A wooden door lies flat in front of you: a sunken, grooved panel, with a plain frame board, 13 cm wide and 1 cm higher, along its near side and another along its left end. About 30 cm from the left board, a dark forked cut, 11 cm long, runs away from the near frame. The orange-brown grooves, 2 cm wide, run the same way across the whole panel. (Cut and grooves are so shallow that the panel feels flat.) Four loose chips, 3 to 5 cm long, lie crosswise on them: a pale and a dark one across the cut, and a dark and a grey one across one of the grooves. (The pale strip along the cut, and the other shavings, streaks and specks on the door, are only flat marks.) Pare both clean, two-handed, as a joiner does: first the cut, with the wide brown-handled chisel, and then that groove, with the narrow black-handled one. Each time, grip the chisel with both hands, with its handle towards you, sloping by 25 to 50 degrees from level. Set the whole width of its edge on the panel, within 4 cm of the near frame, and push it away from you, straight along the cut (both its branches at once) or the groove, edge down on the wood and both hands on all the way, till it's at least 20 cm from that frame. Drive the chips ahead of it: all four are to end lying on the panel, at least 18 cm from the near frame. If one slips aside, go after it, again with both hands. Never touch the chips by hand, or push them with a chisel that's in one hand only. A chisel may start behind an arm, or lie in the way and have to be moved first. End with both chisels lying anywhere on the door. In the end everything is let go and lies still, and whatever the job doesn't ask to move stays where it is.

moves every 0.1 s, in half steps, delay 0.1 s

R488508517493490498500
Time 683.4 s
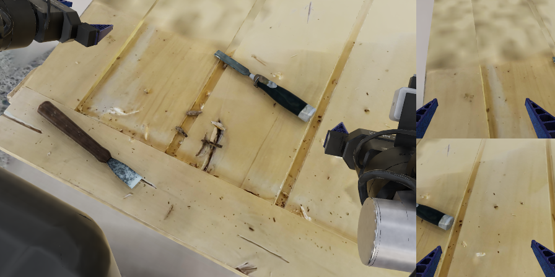C563 R569638324520559579597498477104e539610211 L445638388547557568582500443104e388635297

R472516533488478497500
R460524553481468494488
R453532563475460494488
R447532570475458494485
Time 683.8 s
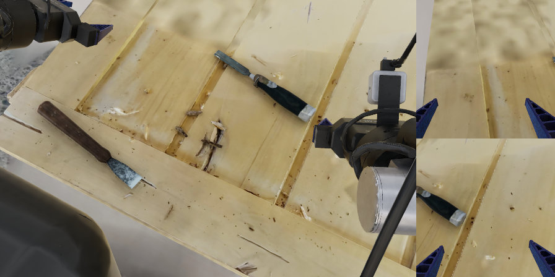C563 R562642332507567574600494496096e545607220 L445638388547557568582500443104e388635297

R450532570475458494491
R447532570474458495488
R447532570474460495491
R447532570475458494487
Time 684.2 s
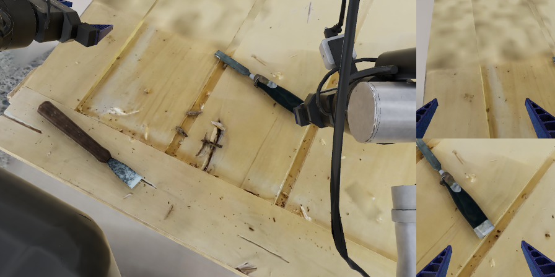C563 R550650346489580559595492529079e550602244 L445638388547557568582500443104e388635297

R447532570475458494491
R452530566475462494489
R455528559476466495492
R470520543483476498493
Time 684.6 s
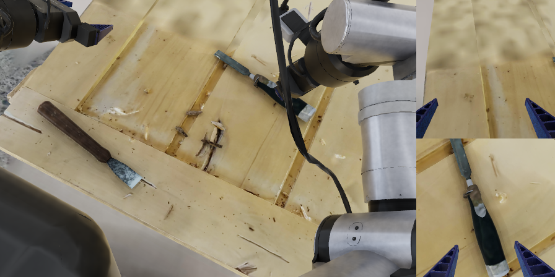C563 R539656360478590539581495558064e544596270 L445638388547557568582500443104e388635297

R480514527489484498500
R494506512493494498500
R496500505
hold
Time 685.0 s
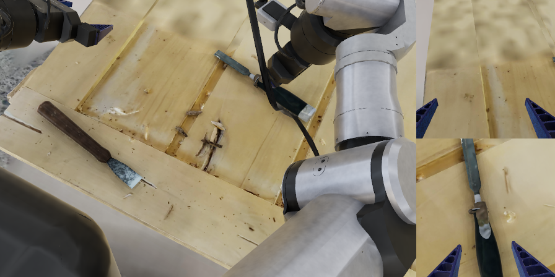C563 R536659365476592530575498566059e537591283 L445638388547557568582500443104e388635297

hold
hold
R499522498
R498544497500502500500
R498558494
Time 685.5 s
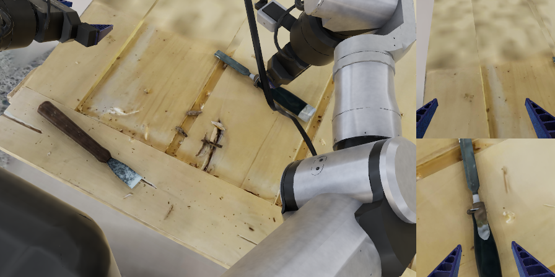C563 R536661365476592530575498566059e536592283 L445638388547557568582500443104e388635297

R499558496
R500544497
R502530496
R502514499500502500460
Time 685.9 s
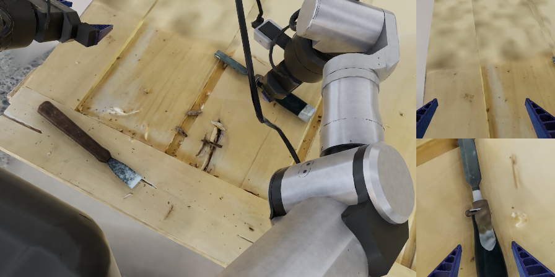C563 R535671365476592530576498566059e534595283 L445638388547557568582500443104e388635297

R500506500500502500460
R500502500500500500460
R500502500500500500469
R500502500500500500469
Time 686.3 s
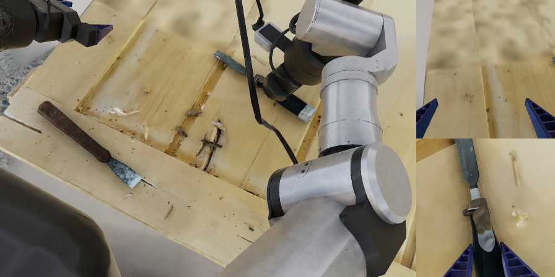C563 R536672365476592530576498565033e534596283 L445638388547557568582500443104e388635297

R500502500500500500469
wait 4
R502480493500502500490
R506460488500506500490
R523456468503518500490
R535466446503528500490
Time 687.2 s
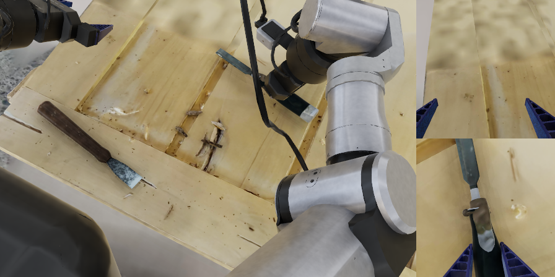C563 R537668362478592531579499561033e537596279 L445638388547557568582500443104e388635297

R547486422502536499490
R545490421503544500490
R544494419501546502490e541508402
R543492425503544500490e533500410
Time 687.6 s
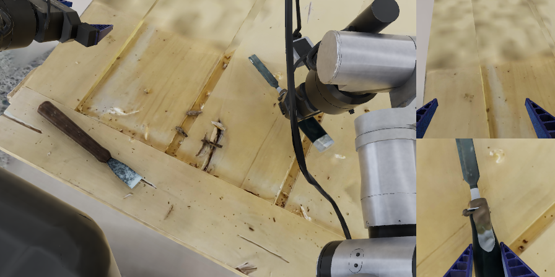C563 R546665346487592536594499534033e547601260 L445638388547557568582500443104e388635297

R536498438502538499490
R531502449502534499490
R522514469503522500490
R515530484502514499490
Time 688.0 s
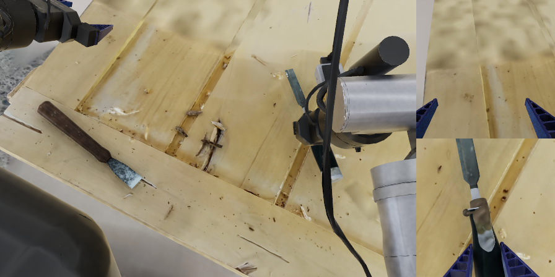C563 R553666334498592539600499507033e550602246 L445638388547557568582500443104e388635297

R507530492500508500490
R500526497
R503512500500500500527
R500502500500500500527
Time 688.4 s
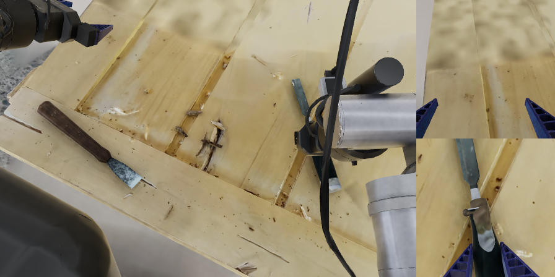C563 R555672332500592539600499502034e549604244 L445638388547557568582500443104e388635297

R501496502502500499522
R501496502502500499505
R500474500
R503450500
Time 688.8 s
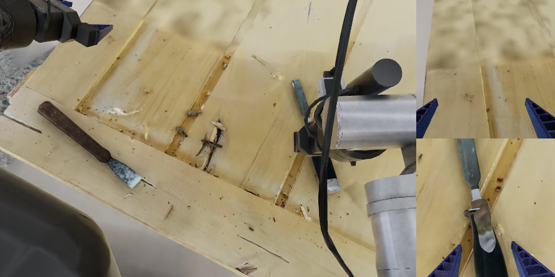C563 R554672332500592539600499502058e550604244 L445638388547557568582500443104e388635297

R503420498
R502402489
R503408478
R503422468
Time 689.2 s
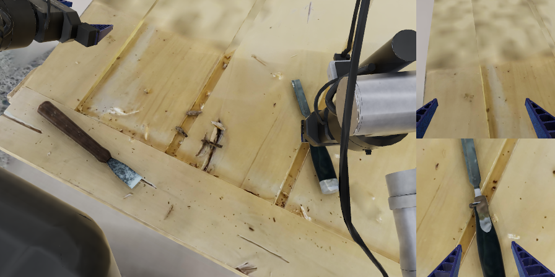C563 R555656330500592539600499502058e553598242 L445638388547557568582500443104e388635297

R503448470
R503464480
R500482487
R502492496
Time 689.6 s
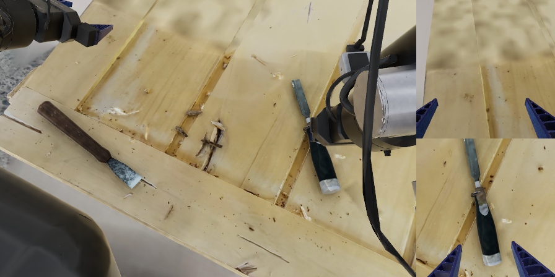C563 R555646325500592539600499502058e556593238 L445638388547557568582500443104e388635297

hold
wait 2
L506498498501504502500e497500502
L522494493505514504500e488498511
L545488486509526506500e476494521
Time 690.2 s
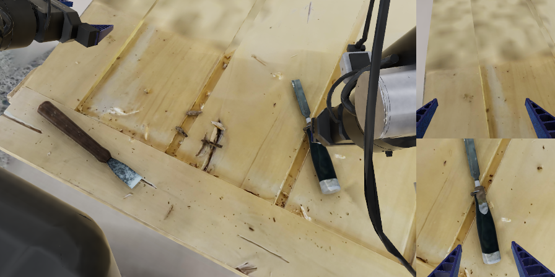C563 R555646325500592539600499502058e556593238 L446638387548556567581501441104e387635297

L562486476513538508500e466490531
L573486460517550510500e456484538
L576494445518558514500e449478546
L574506429516562515500e444470552
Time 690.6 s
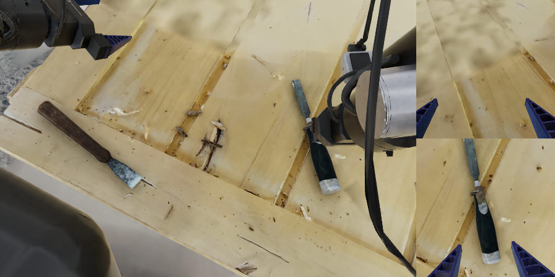C563 R555646325500592539600499502058e556593238 L460635380565553555558512419104e379632304

L563518415514566515500e439460556
L544534402510566517500e438452557
L523544398506564518500e439444556
L501552394500560520500e442436556
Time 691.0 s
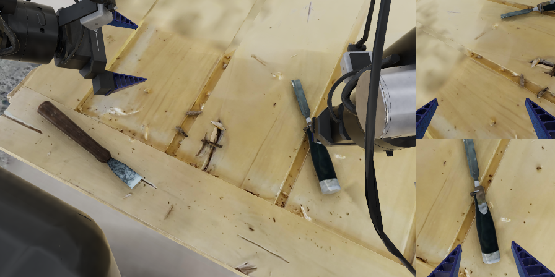C563 R555646325500592539600499502058e556593238 L472639361578558524511525404104e366623315

L476554405497552520500e444430552
L459554413493546518500e446424545
L445550427489538518500e452422539
L437544443488530517500e460424533
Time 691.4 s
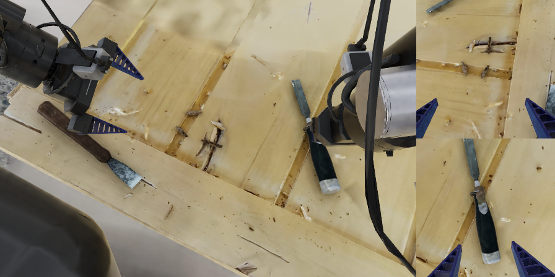C563 R555646325500592539600499502058e556593238 L466650340573568492471520406104e355608325

L434534459488522514500e464426525
L436528471488514514500e470430520
L442520483488508511500e476438515
L453514491492504509500e482450509
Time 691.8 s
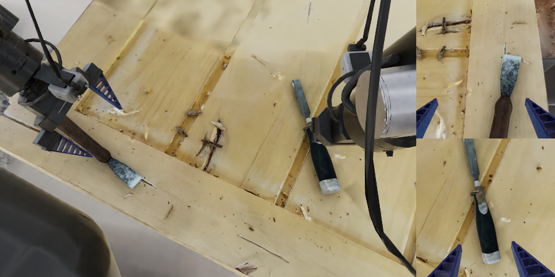C563 R555646325500592539600499502058e556593238 L453656331564573474456507411104e348594331

L465512496495500506500e488464504
L480506497e492478503
L490502500e498492501
hold
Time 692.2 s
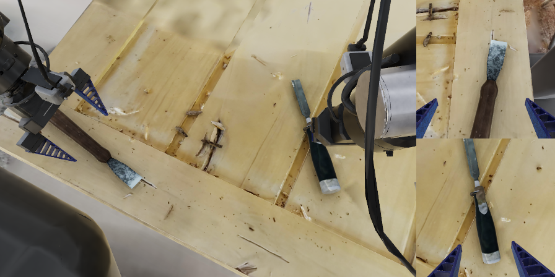C563 R555646325500592539600499502058e556593238 L447658330561574471455503411104e345587331

hold
hold
hold
L499522498500504503460
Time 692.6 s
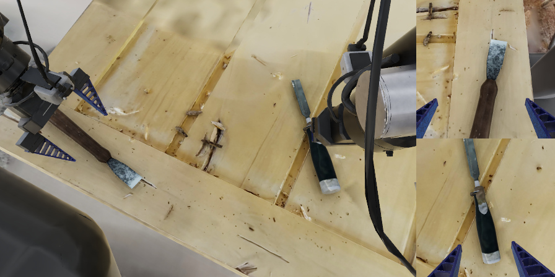C563 R555646325500592539600499502058e556593238 L447658330561574472455503411104e345587331

L499542498500506503460
R488498491499504508500 L499552498500504500468
R476498485498508514500 L497554500500502500487
R464498475497512522500 L499542498
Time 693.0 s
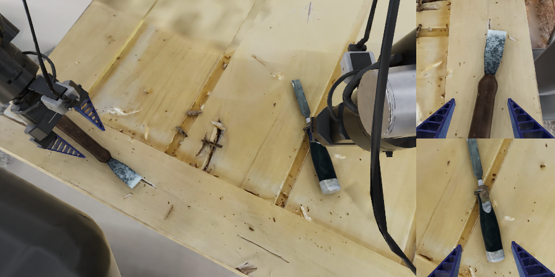C563 R553645324497592539600503500058e556593237 L447666330559575470452503413061e347591331

R450496467494514529500 L500530500
R448496464496516531500 L501514502499498498460
R445494464497516532500e499498466 L500506500500498500460
R445496464495516534500e500496463 L502502499500500500460
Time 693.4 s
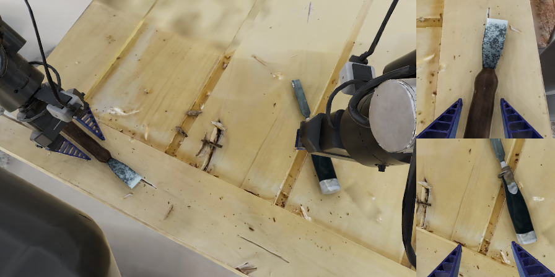C563 R543644317481591537596524489058e555594233 L446671330559575470452502412039e347595330

R450496463494516532500 L502500499500500500470
R447496463494516532500 L502500499500500500470
R445494464497516532500 L502500499500500500470
R444494465495516534500 L509474498498494501490
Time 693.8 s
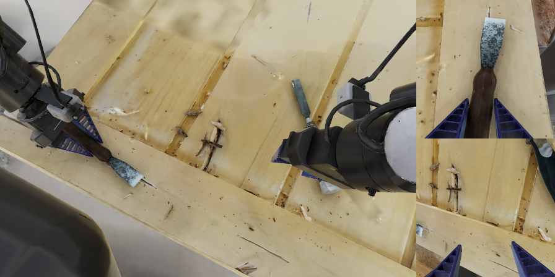C563 R531643309464586537586546477058e554595225 L446671330559575470452503412032e347594330

R445496464495516534500 L513448498498490504490
R445494467497516532500 L536446495497474510490
R445494464495516534500 L556458491495456516490
R445494464495516534500 L567464479493448518490
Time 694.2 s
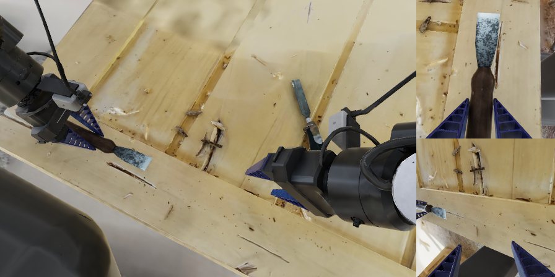C563 R519641302448576539568564466058e549599216 L450664330558578477467497406030e349593333

R445496464495518534500 L573466480493444520490
R444494465495518534500 L577466479494440522490e615572533
R444494465495516534500 L581464481494438522490e644570534
R445494464495516534500 L576468475494440522490e662556528
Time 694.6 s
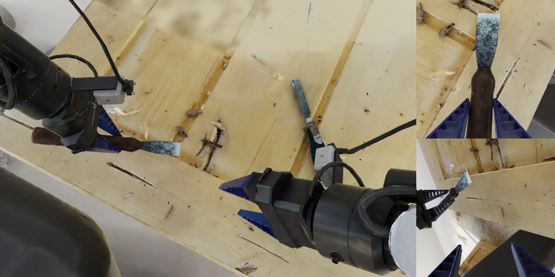C563 R507639295436563544546577456058e541604205 L462659327550587495509489401030e366603337

R445494464495518534500 L569474468494446519490
R445494464495518534500 L557484462494448519490
R445494464494516535500 L552488459494446522490e650492500
R446494465494516535500 L549490455494448522490e644460504
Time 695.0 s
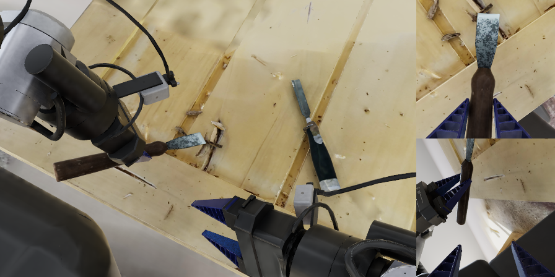C563 R495637287428547550520584449058e528607194 L475655320534594509553489416030e398611340

R446492465494516532500 L548492461497448522490
R452494469496514528500 L542504459496452521490
R459496476498512524500 L537514460496456518490
R471498484496510518500 L526516471496466515490e564468482
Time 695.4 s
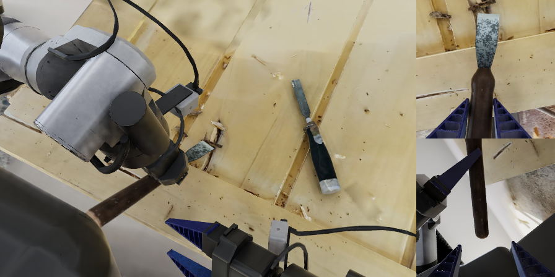C563 R485636280424533557496584446058e515607186 L484655311515598513582495443030e424602339

R479498488497506512500 L517512480498478511490e544470489
R490498493499504506500 L510506493501490504490
R496500498 L505502496
hold
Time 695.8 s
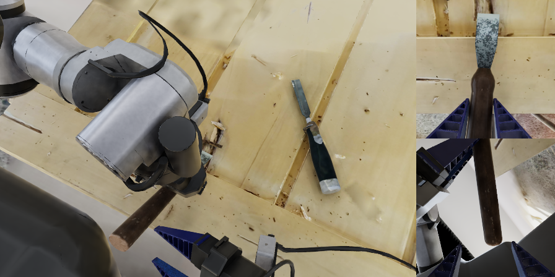C563 R482635278424528559488582445058e509607183 L486657307506599513589500454030e432598336

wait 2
R488510507 L503502498502500499490
R477520512 L503506498504500499490
R463526518501500502494 L500508497507502500490e510472507
R457532522501500502494 L500508497507502500490e511462512
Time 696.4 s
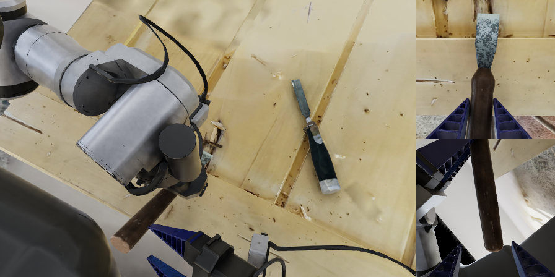C563 R478638280425528560488583445057e507608184 L487658306507599515589501454030e433598336

R460528520501498502493 L501506504507502500490
R468524517 L498504501
R477518512 L500502500e507470510
R483512508 Le510458513
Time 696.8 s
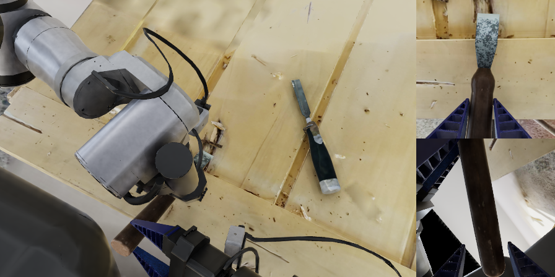C563 R471644284424528559488583445050e504612186 L487659306507598518589502454030e434593337

R494504505498500501460 L502498506
R498496504498500501460
R502492503500500500466
R505488504502500499472 Le509458508
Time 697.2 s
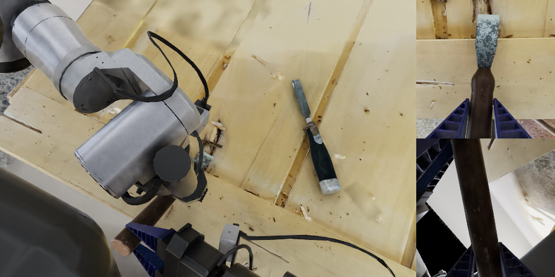C563 R470644285424528559487582445029e504613187 L487659306507598518588502453030e435587339

R511486504502500499472 L500502500e512450509
R515484504500502500473
R512488503 L497502502
R508492501 L496502501
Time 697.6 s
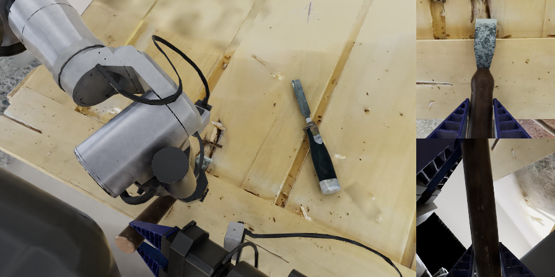C563 R472642285424528559488582445028e505613187 L487659306508598518588502453030e437582339

R506496501 L497502502e504480502
L497502502e504480502
L497500502
L497502502
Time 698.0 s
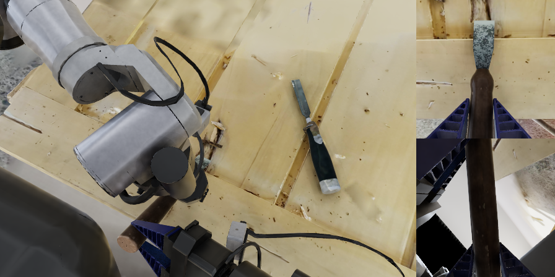C563 R472642285424528559487582445028e506612187 L487659306508598518588502453030e437580340

L497502502
L497502502
L497502502
L497502502
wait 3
R500506500500500500508 L498506501502500499508
R500512500 L498510501
R497514500 L497512500
R496514498 L500512497
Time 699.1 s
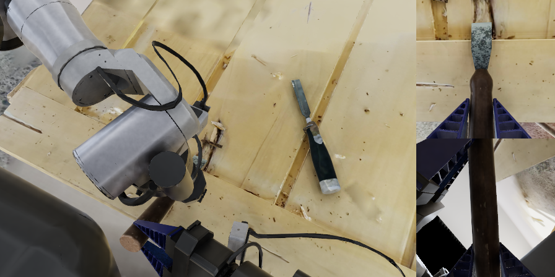C563 R473643285425528560487582445028e506613187 L487661307508598519589502454029e437580340

R498508501 L503508498e504490499
R499502506 L506504501e504486499
R503500510 L508500507
R504500512 L510500510
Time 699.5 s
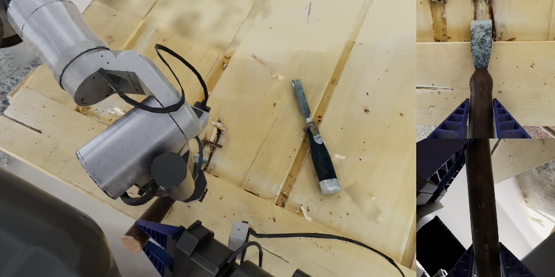C563 R473644286425528559487582445028e506613188 L487662308508598519589502454030e437579340

R508500517 L512500513
R509500518 L515500516
R510500523 L516500521
R510500527 L516498525
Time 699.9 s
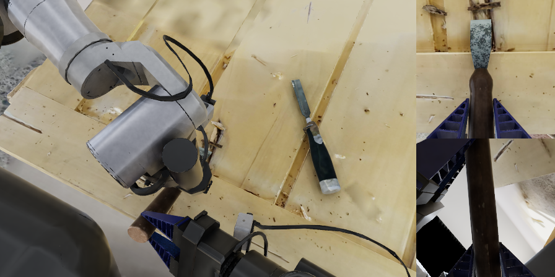C563 R476644290425528560487582445028e509615191 L489662311507598519588502453030e437578340

R514500532 L519498528
R515502534 L521498532
R516502535 L522498533
R515500536 L522498533
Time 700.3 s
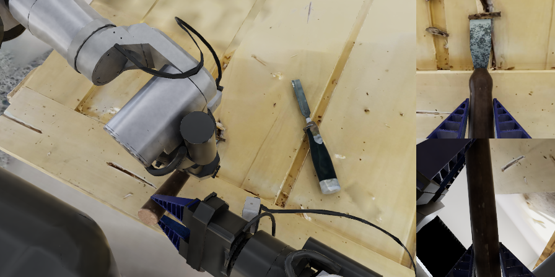C563 R479644296425528560487582445028e513619197 L492662318507598519588503453030e436578341

R515500536 L522498533
R515502534 L522498533
R515502534 L522498533
R516502535 L522498533
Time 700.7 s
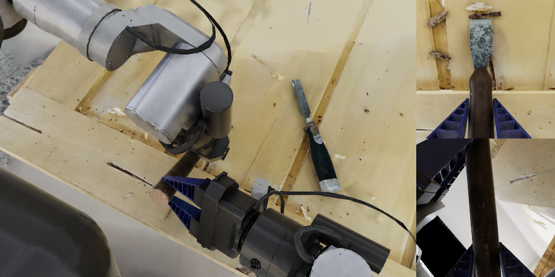C563 R483644304425528560487582445028e518621204 L496662326507598519588503453030e436577341

R516502535 L522498533
R515502534 L522498533
R515502534 L523498530
R515502534 L524498532
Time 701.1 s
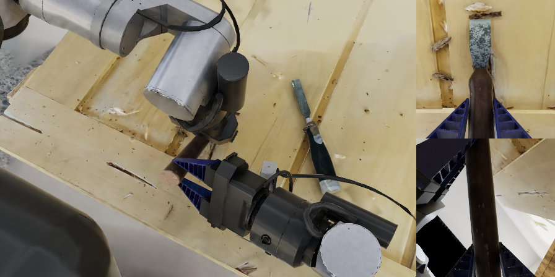C563 R487644311425528560487582445028e522623211 L500662333507598519588503453030e436577341

R515502534 L524498532
R515502534 L524498532
R514502532 L522498529
R510502527 L518498524
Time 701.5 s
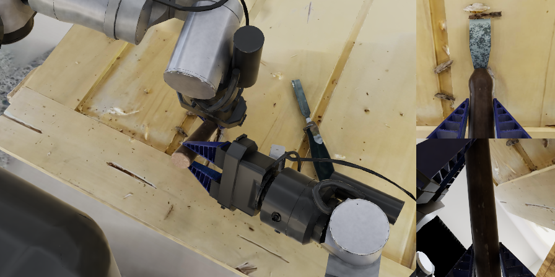C563 R490644319425528560487583445028e526624218 L504662341507598519588503453030e438577340

R507502520 L516498518
R503502510 L510498507
R502502509 L509498506
R502502509 L512498506
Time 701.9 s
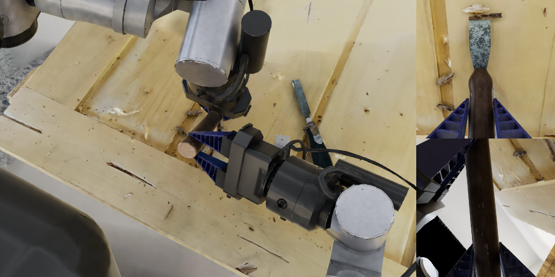C563 R492643323425528560487583445028e528624222 L506662345507598519589503454030e439577338

R503502510 L512498506
R500502510 L510498507
R500502510 L510498507
R502502509 L512498506
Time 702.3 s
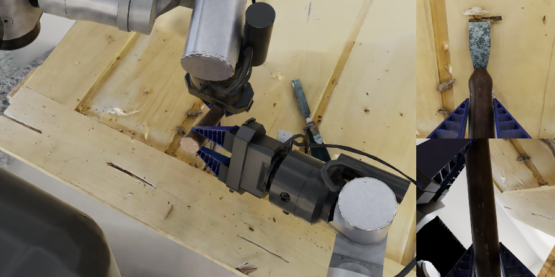C563 R494643325425528560487582445028e528624225 L507662347507598519589503454030e440577338

R500504507 L510498503
R497504502 L506498498
R496502498 L506500495e505490496
R496502498 L506500495e505490496
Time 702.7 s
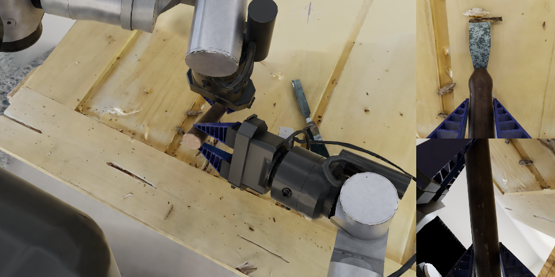C563 R494643326425528560487582445028e529624226 L507662348507598519589503454030e441577337

R496504498 L506498495
R496504498 L505498496
R496502498 L505498496
R496502498 L505498496
R496504498 L505498496
R496504498 L505498496
R496502498 L505498496
R496502498 L505500496
R496504498 L502500496
R496504498
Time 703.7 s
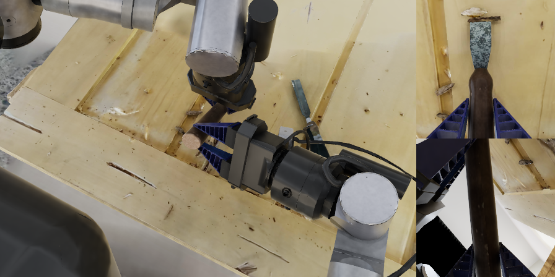C563 R494643326425528560487582445028e529624226 L508662348508598519589502454030e441576337

R496502498
R496504498
R496504498
R494500495500498500490 L498496494500500500490
R490498490 L496494491
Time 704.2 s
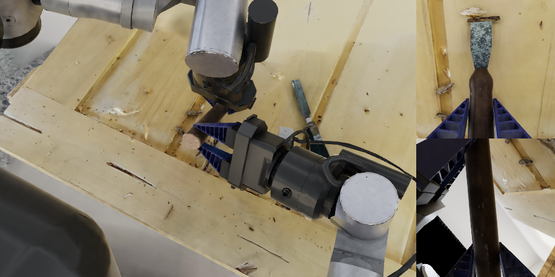C563 R494643326425528559487582445028e529624226 L508661348508598519589502454030e441576337

R490494487 L495490486
R491490484 L496486485
R493484488500500500531 L496480488
R493482490500500500531 L498478491
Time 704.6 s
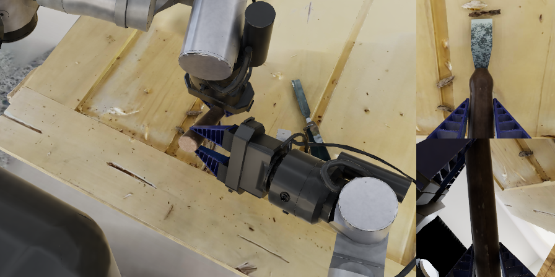C563 R493641324424528559487582445033e529623224 L507659345508598519589502454029e440575338

R495484494500500500521 L500478500
R496486495499500498505 L498480504
R523484478 L498488504
R546484458 L499494506
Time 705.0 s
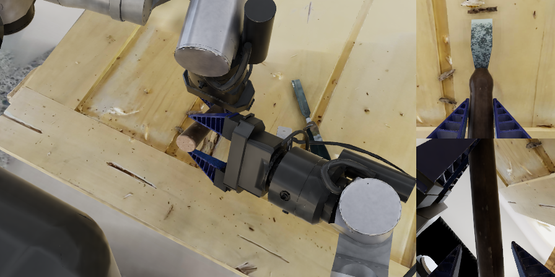C563 R493637323425527560487582445058e530622222 L506656344508598519588502453029e439572339

R564492459504496489500 L494482512504500499490
R570500467507494480500 L488468521508500497490
R564512495513492468500 L469488548522500489490
R550526517516488458500 L450514570534500485490
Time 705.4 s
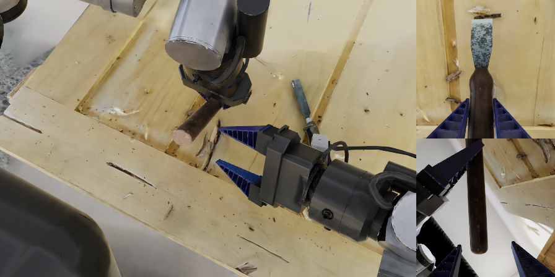C563 R506635316426533559498586449058e535618219 L505652347511596524589501454029e436571342

R546530525516486455500 L433540583540502483490
R545530524518484454500 L433548591543502480490
R545530524518484454500 L431552587538502484490
R544530522516486455500 L439550581536502485490
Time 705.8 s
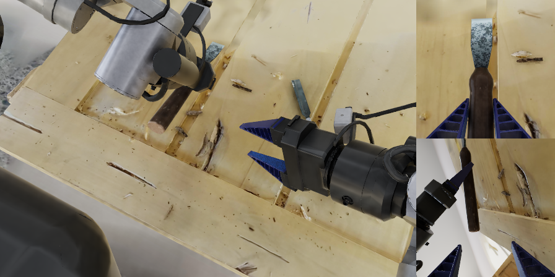C563 R517640321434548558531588463058e541614225 L493659366524582551589502455029e421572350

R545530524516486455500 L455548564527500490490
R545530524518486454500 L467552542516500495490
R545530524518486454500 L483540528509500496490
R544530522518486454500 L488536514e484542495
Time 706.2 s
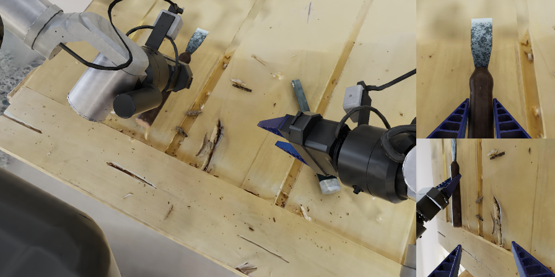C563 R527646327447560560563575480058e544611228 L485668378531570564589502455029e414580352

R544528522518486454500 L498516507502500499530e488532497
R544530522516486455500 L496504505502498499530
R544530525516486455500 L499496506503500500521
R544530525518486454500 L498498504501500502505
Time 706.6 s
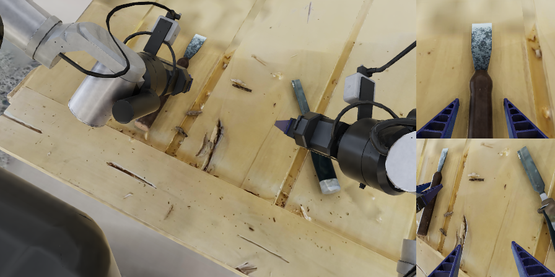C563 R538651333463567565586551496058e544611229 L485671379532569565589502455056e412584352

R542528523518486454500 L498480504
R540532520516486455500 L499460506
R537530520516486458500 L500444507
R535530516514488462500 L501440504e482476509
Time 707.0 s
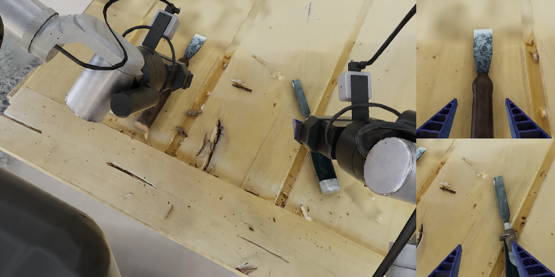C563 R548655339480566572598518511058e543612228 L485666379531570565589502455058e411581352

R526526511510492473500 L501452504e485486506
R515522506505494484500 L500468503
R506514501501496492500 L498484504
R499510496 L499492506
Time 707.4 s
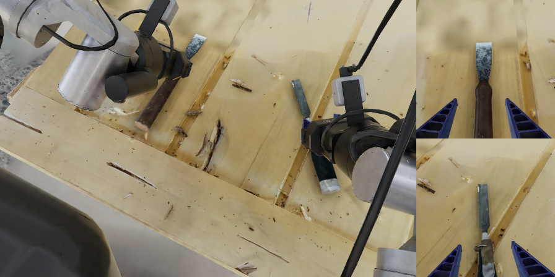C563 R554658342487564576599500517058e542613227 L485658379531569565589502454058e409578354

R498508497 L498498504
R498508497 L498498504
R498508497 L498498504
R498508497 L498498504
R498508497 L498498504
R498506497 L498500504
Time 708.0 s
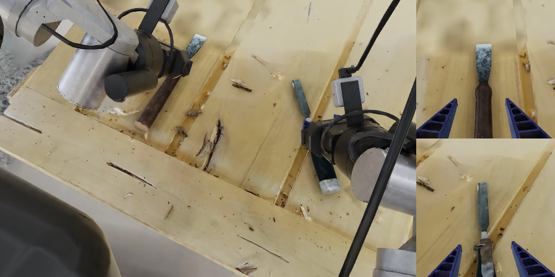C563 R554659341487564576599499517058e542613227 L485658379531569565589502454058e409577354

R498504497
hold
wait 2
R497522500 L493496488494498495500
R497542500500502500500 L490494473487498490500
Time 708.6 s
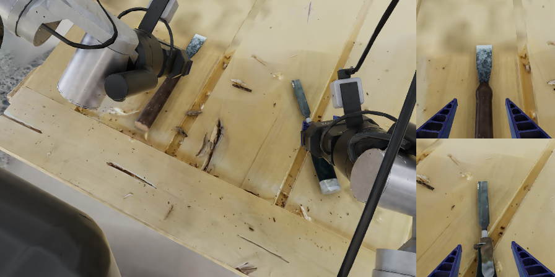C563 R553660341487564576598499517058e541614227 L484657379531569565589502455058e407577354

R498554497 L485488451477500482500
R500554497 L480486437469498478500
R502542499 L478482434466498478500
R499530498 L480482430466500475500
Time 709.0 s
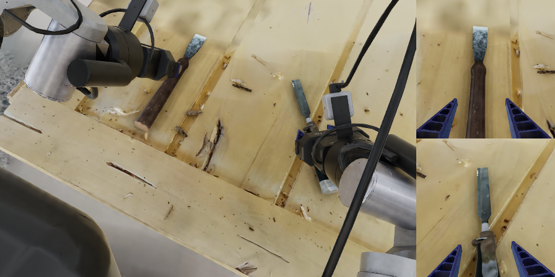C563 R553670341488564576599498517058e538617228 L480655369540575553589483458058e397575355

R500514500500502500460 L478482431466498475500e418504494
R500506500500502500460 L476484428466498478500e420506490
R500500500501500502460 L478482431468498477500
R500500500501500502475 L478482431466498475500
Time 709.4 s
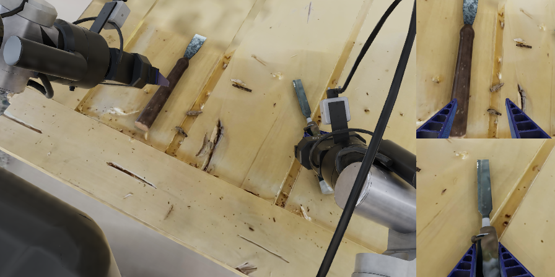C563 R553673341489564576599499516026e537618228 L476651355552578534584458467058e380574354

R502500499500500500475 L475482431465498476500
R503500500500500500475 L475482431466498478500
R494472495497502500490 L477482432468498477500
R483446490496506501490 L475482434468498477500
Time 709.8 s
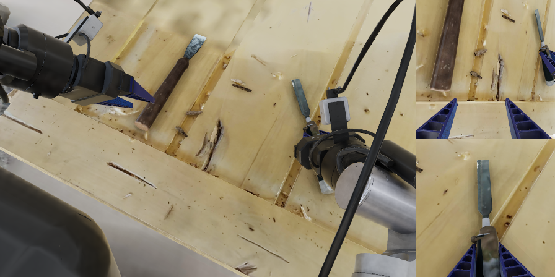C563 R552672341488565575599499516026e537618228 L471647341566574516575437481058e365572349

R440434477490512500490 L474482432466498478500
R400446457480520503490 L475482434466498478500
R368454451478520504490 L475482434466496478500e442504456
R364458455478520504490 L475482434466496478500e445510454
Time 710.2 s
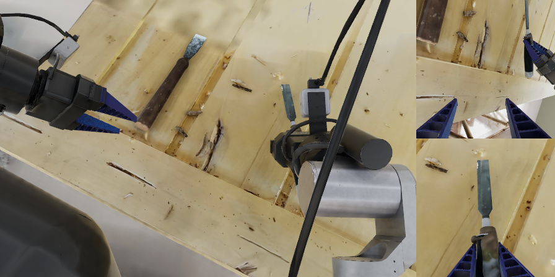C563 R539663333497574567600503502026e536618226 L466643328577563501563423499058e352571342

R362460456475522504490 L474482432465498476500
R363458461475522504490 L473482435466498478500
R362458466476520505490 L473484438466496478500
R368462467476522505490e579396671 L473484438466496478500
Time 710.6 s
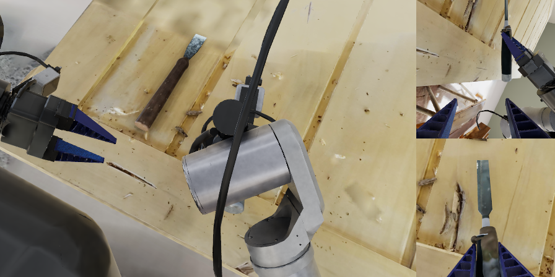C563 R511656322505587550598506481026e531622241 L461639314587547488549415520058e342573332

R376468468476520501490e577340702 L473486438466496478500
R376472458469526498490e528310724 L476482438466496478500
R385488457466528495490e470354696 L477486447471496482500
R397500460468530494490e430400656 L481488454475496484500
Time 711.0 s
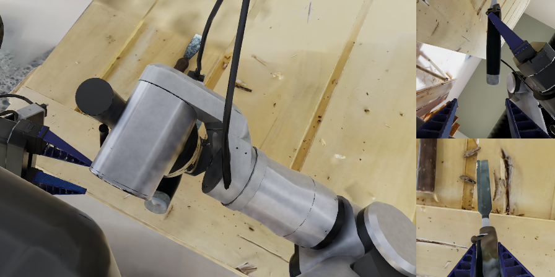C563 R485651316504594534594508467026e538604270 L456635301594528481534416542058e336577324

R428508477480520493490e434446595 L488492467480498487500
R459508496490508497490 L492496476487500492500
R483506498494504499490 L496498488493500498500
R494500499e498490507 L499500496
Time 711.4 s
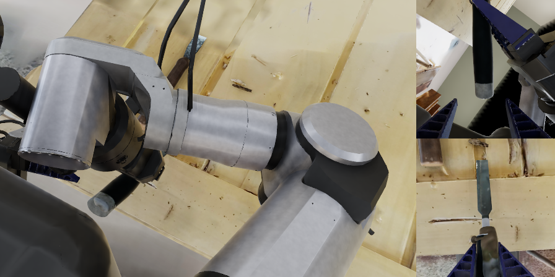C563 R472653312510597520589500455026e528593289 L453633294596519479527419551058e335580321

Re502488503
R502498503
hold
hold
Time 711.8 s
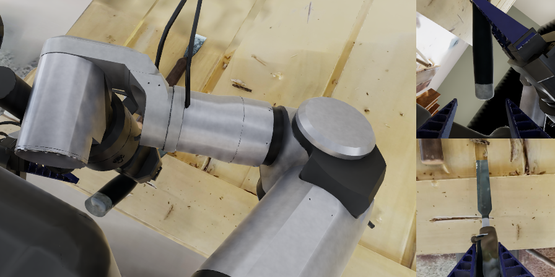C563 R472653312510597520589500455026e527592290 L453633294596519479527419552058e335580320

R500504500 L510504497
R500508500 L524510495
R499510498e504472509 L534514492500500500494
R499510498e505462514 L538516491500500500494
R504506502 L534514492502500499493
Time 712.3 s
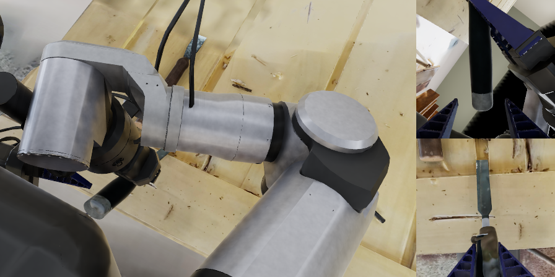C563 R471654311510598520589500455026e528590291 L459635293596519479527419552055e337587320

R500506500500498497490 L528512494
Re500466513 L519510496
Re502454513 L515506496
R505498504 L508504497500500500460
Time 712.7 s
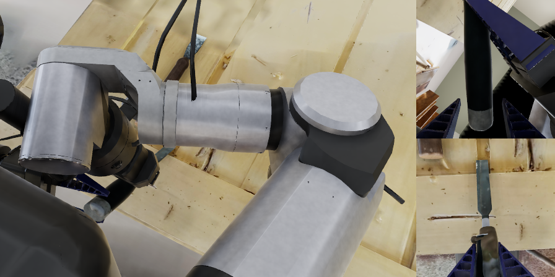C563 R470656311510597520590500456026e528585292 L464638291596518479527419552050e339593320

L502500499500500500460
Re502468506 L500500500500500500464
Re502462509 L500500500500500500473
L500500503500500500473
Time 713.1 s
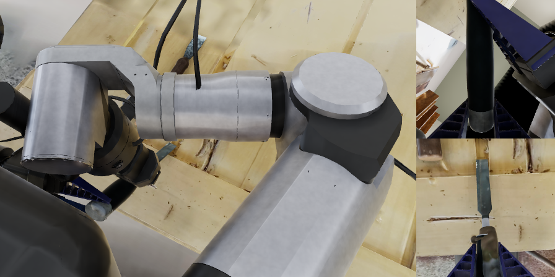C563 R471656311511597520590499455026e528580294 L464638291596518479527419553028e340595320

L500500503500500500473
hold
Re501486502
Re501486502
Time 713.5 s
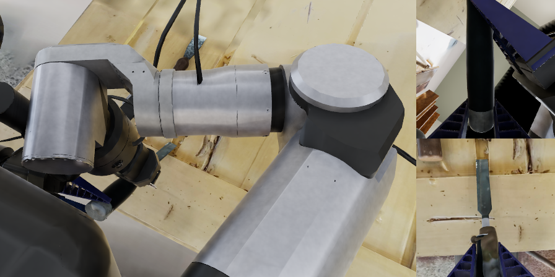C563 R471655311511597520590499456026e528578294 L464638291596518479527419553028e340595320

hold
hold
hold
R500506500498502501508 L498506501500500500508
R500512500 L498512501
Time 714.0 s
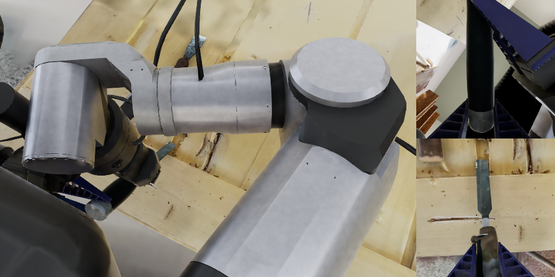C563 R471656311511597520589499455026e528576295 L464638291596518479527419553028e340595320

R498514501 L497514500
R498514501 L497514500
R498508504e495490504 L500508503
R501504504e496486505 L504502505
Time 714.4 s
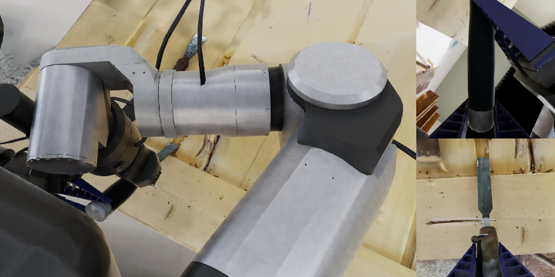C563 R471658312511597520589499455026e528577295 L464641292596519479527420553028e340595320

R503502510 L507496510
R504500512 L508496514
R505500516 L509496518
R506500521 L510496520
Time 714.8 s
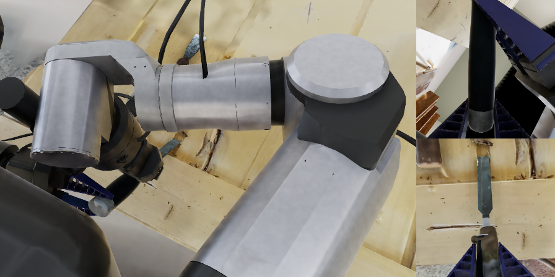C563 R472658314511597520589499455026e528575295 L465641294596519479527420553028e341595321

R508500524 L514496525
R510500527 L515494526
R514500532 L518494531
R515500534 L518496534
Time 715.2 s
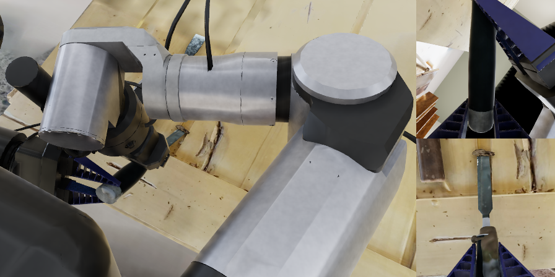C563 R474658320511597520589499455026e529574294 L467641299596519479527420553028e343595325

R516500535 L521496534
R518502534 L521496534
R516500535 L521494534
R516500535 L521494534
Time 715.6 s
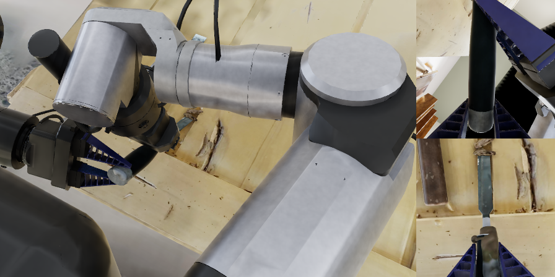C563 R478658327511597520589499455026e530574294 L470641307596519479527420553028e347594330

R516500535 L521494534
R516500535 L521494534
R518500534e499512498 L522494533
R518502534e499512498 L524496535
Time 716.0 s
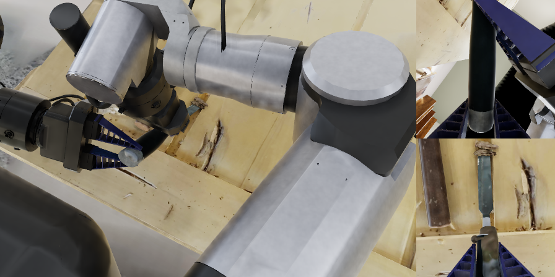C563 R482658335511597520589499455026e530573294 L474641314596519479527420553028e351593334

R516502535 L521498534
R515502536 L521496534
R516502535 L521496534
R515500534 L521494534
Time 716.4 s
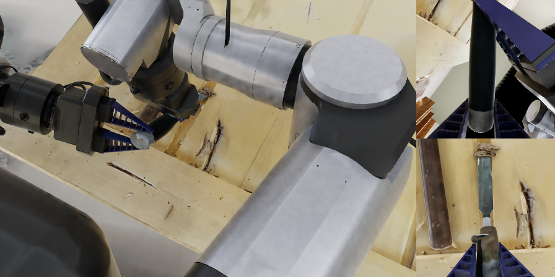C563 R486658342511597520589499455026e530574294 L478641322596519479527420553028e355593338

R507500520 L513494518e518490517
R506502518 L512496516
R507502520 L512498519
R508502521 L514496519
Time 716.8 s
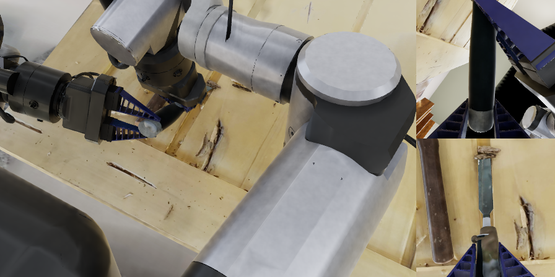C563 R488658347511597520589499455026e529574295 L481641327596519479527420553028e359591341

R503502510 L510496510
R502502509 L508496507
R502502509 L509496508
R503502510 L509496508
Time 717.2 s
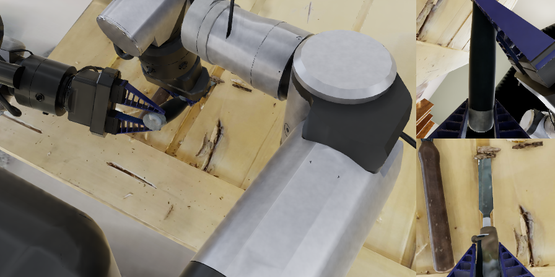C563 R490658350511597520589499455026e528574295 L482641330596519479527420553028e361591343

R502502509 L509496508
R500502510 L509496508
R500502510 L507496510
R499502506 L506496505
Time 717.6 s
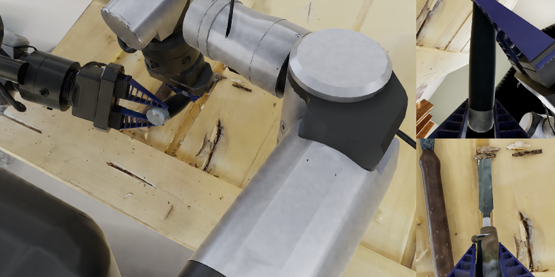C563 R491658353511597520589499454026e527574296 L484641332596519479527420553028e362591344

L504496499
R496502498 L503496498
R496502498 L503496498
R496502498 L503496498
R496502498 L503496498
R496500498 L503496498
R496500498 L503496498
R496502498 L502496499
R497502500
R497502500
R496502498
R496502498
R497502500
R497502500
R497498492500498500490 L501494492500500500490
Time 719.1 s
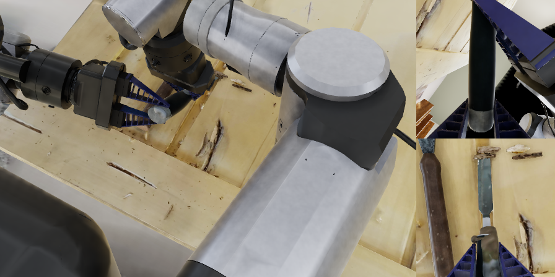C563 R492658353511597520589499455026e527574296 L484641333596519479527419553028e363591344

R498496487 L502492486
R496490485 L499488486
R493488488 L495486486
R493482490 L494482489502500499531
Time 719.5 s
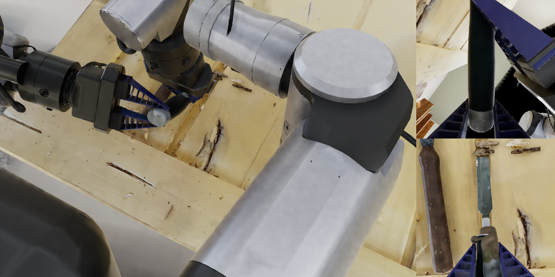C563 R491656351511598519589499455026e528574295 L484639330596519479527420553028e362590344

R497478492 L497478492502500499531
R500476500 L496484498501500502521
R504476505 L494492499500498503505
R504484505 L476496505
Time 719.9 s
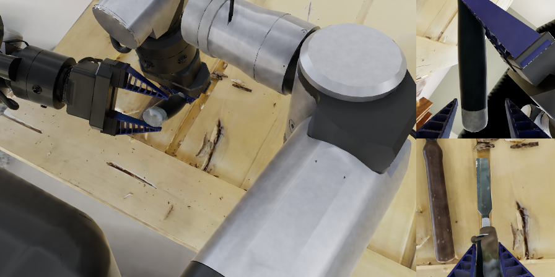C563 R489653349510598519590499456026e529572295 L484633329596517479526419552057e360587343

R506492505 L457500510
R512482503506502498490 L442502513
R520468503508502497490 L434502512
R544482502518500491490 L447504510
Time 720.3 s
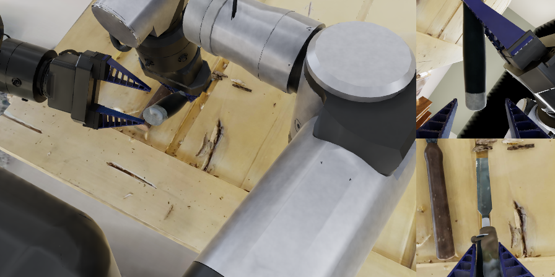C563 R491651348511597520589499455026e531571293 L475631331596517479526419552058e355582342

R566504501528500487490 L462506506
R588534491532500483490 L480508500
R597546492538500481490e564540432 L490512500
R602552489537500480490e557552427 L494510499
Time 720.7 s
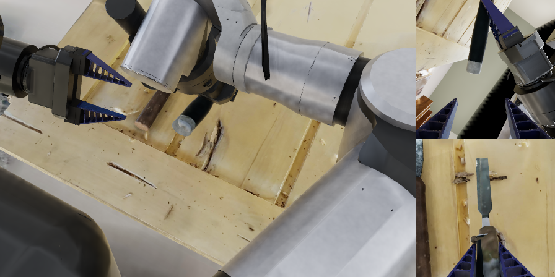C563 R506653350521588542589500455026e540571285 L470630332596517479526419552058e351578340

R598552491537500482490 L494510499
R592548496532500483490 L496510501
R582548496526500485490 L496510501
R556546501518500491490 L497508500
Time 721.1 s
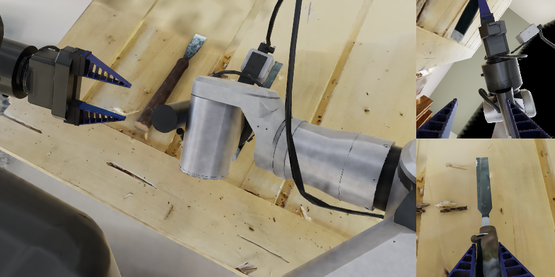C563 R525663350531571563589501455026e549581272 L469630332596517479526419552058e351578340

R544546499511502492490 L497508500
R525534504506502495490 L497508502
R513528500503500498490e498528487 L497506502
R506508505504500499533e499518488 L498506501
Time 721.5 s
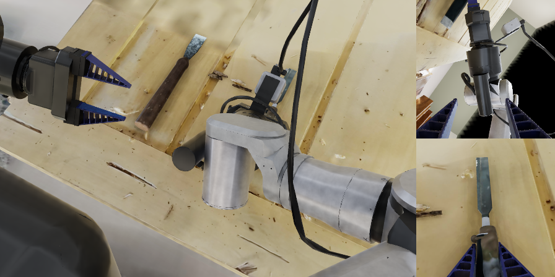C563 R532672349535565568589500455026e550588267 L469630332596517479526419553058e351578340

R504500502503502500533 L498506501
R502494503502500499522 L497506500
R504496502500500500505 L497506500
R502478503 L498506501
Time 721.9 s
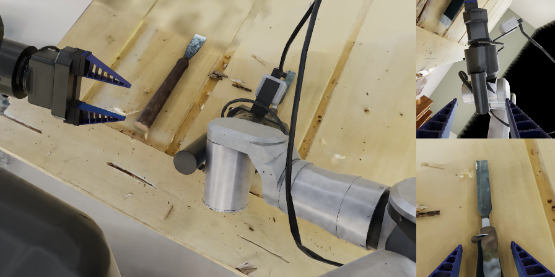C563 R532673349535564568589500454057e550589266 L469630332596517479526419553058e351578340

R505456504 L498506501
R504440505 L498506501
R504436505 L498506501
R502448506 L498506501
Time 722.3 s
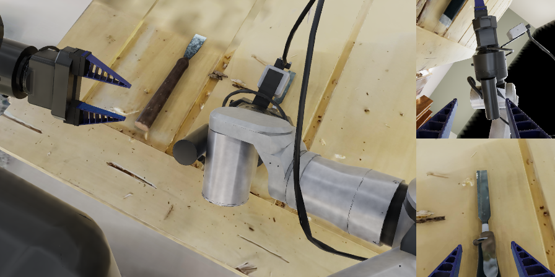C563 R533665349534565568589500454058e552585265 L469630332596517479526419553058e351578340

R504460505 L498506501
R504480502e504498492 L497506500
R504490505e501506494 L498504501
R503498500
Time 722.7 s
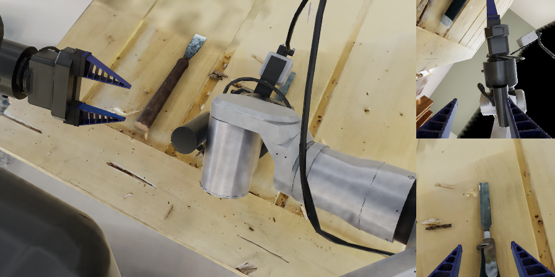C563 R533659350534565568589501455058e553582265 L469631332596518479526419553058e351578340

R501496502
R504496502
R502496503
R502496503
R502496503
R502496503
R502496503
R503496500
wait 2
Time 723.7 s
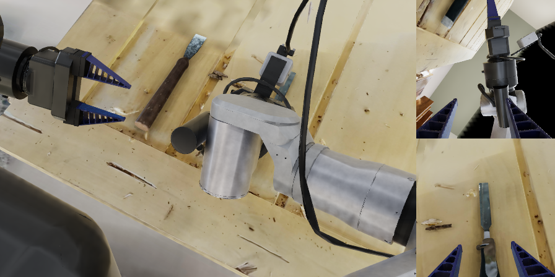C563 R533658350534564568589501455058e553582264 L469631332596518479527419553058e351578340

hold
hold
hold
hold
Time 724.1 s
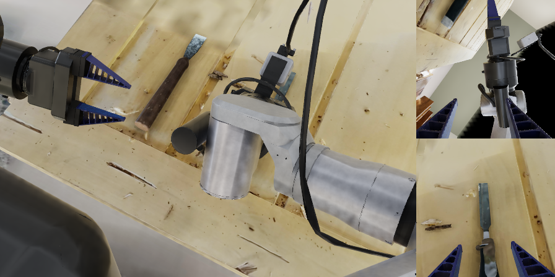C563 R533658350535564568589501454058e553582264 L469631332596518479527419553058e351578340

hold
hold
hold
hold
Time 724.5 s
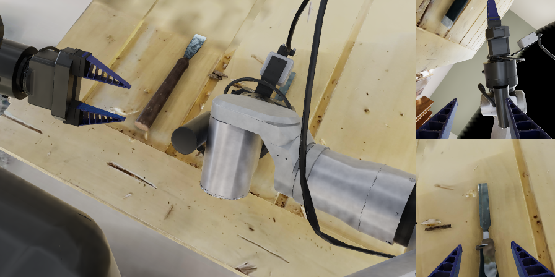C563 R533658350535564568589501454058e553582264 L469631332596518479527419553058e351578340

hold
hold
hold
hold
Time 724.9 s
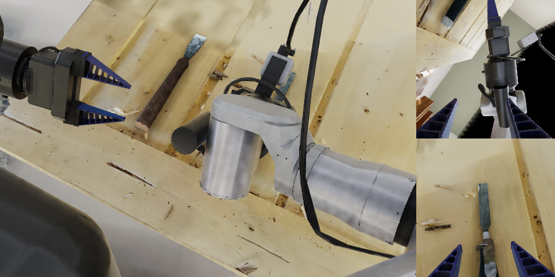C563 R533658350535564568589501454058e553582264 L469631332596518479527419553058e351578340

done
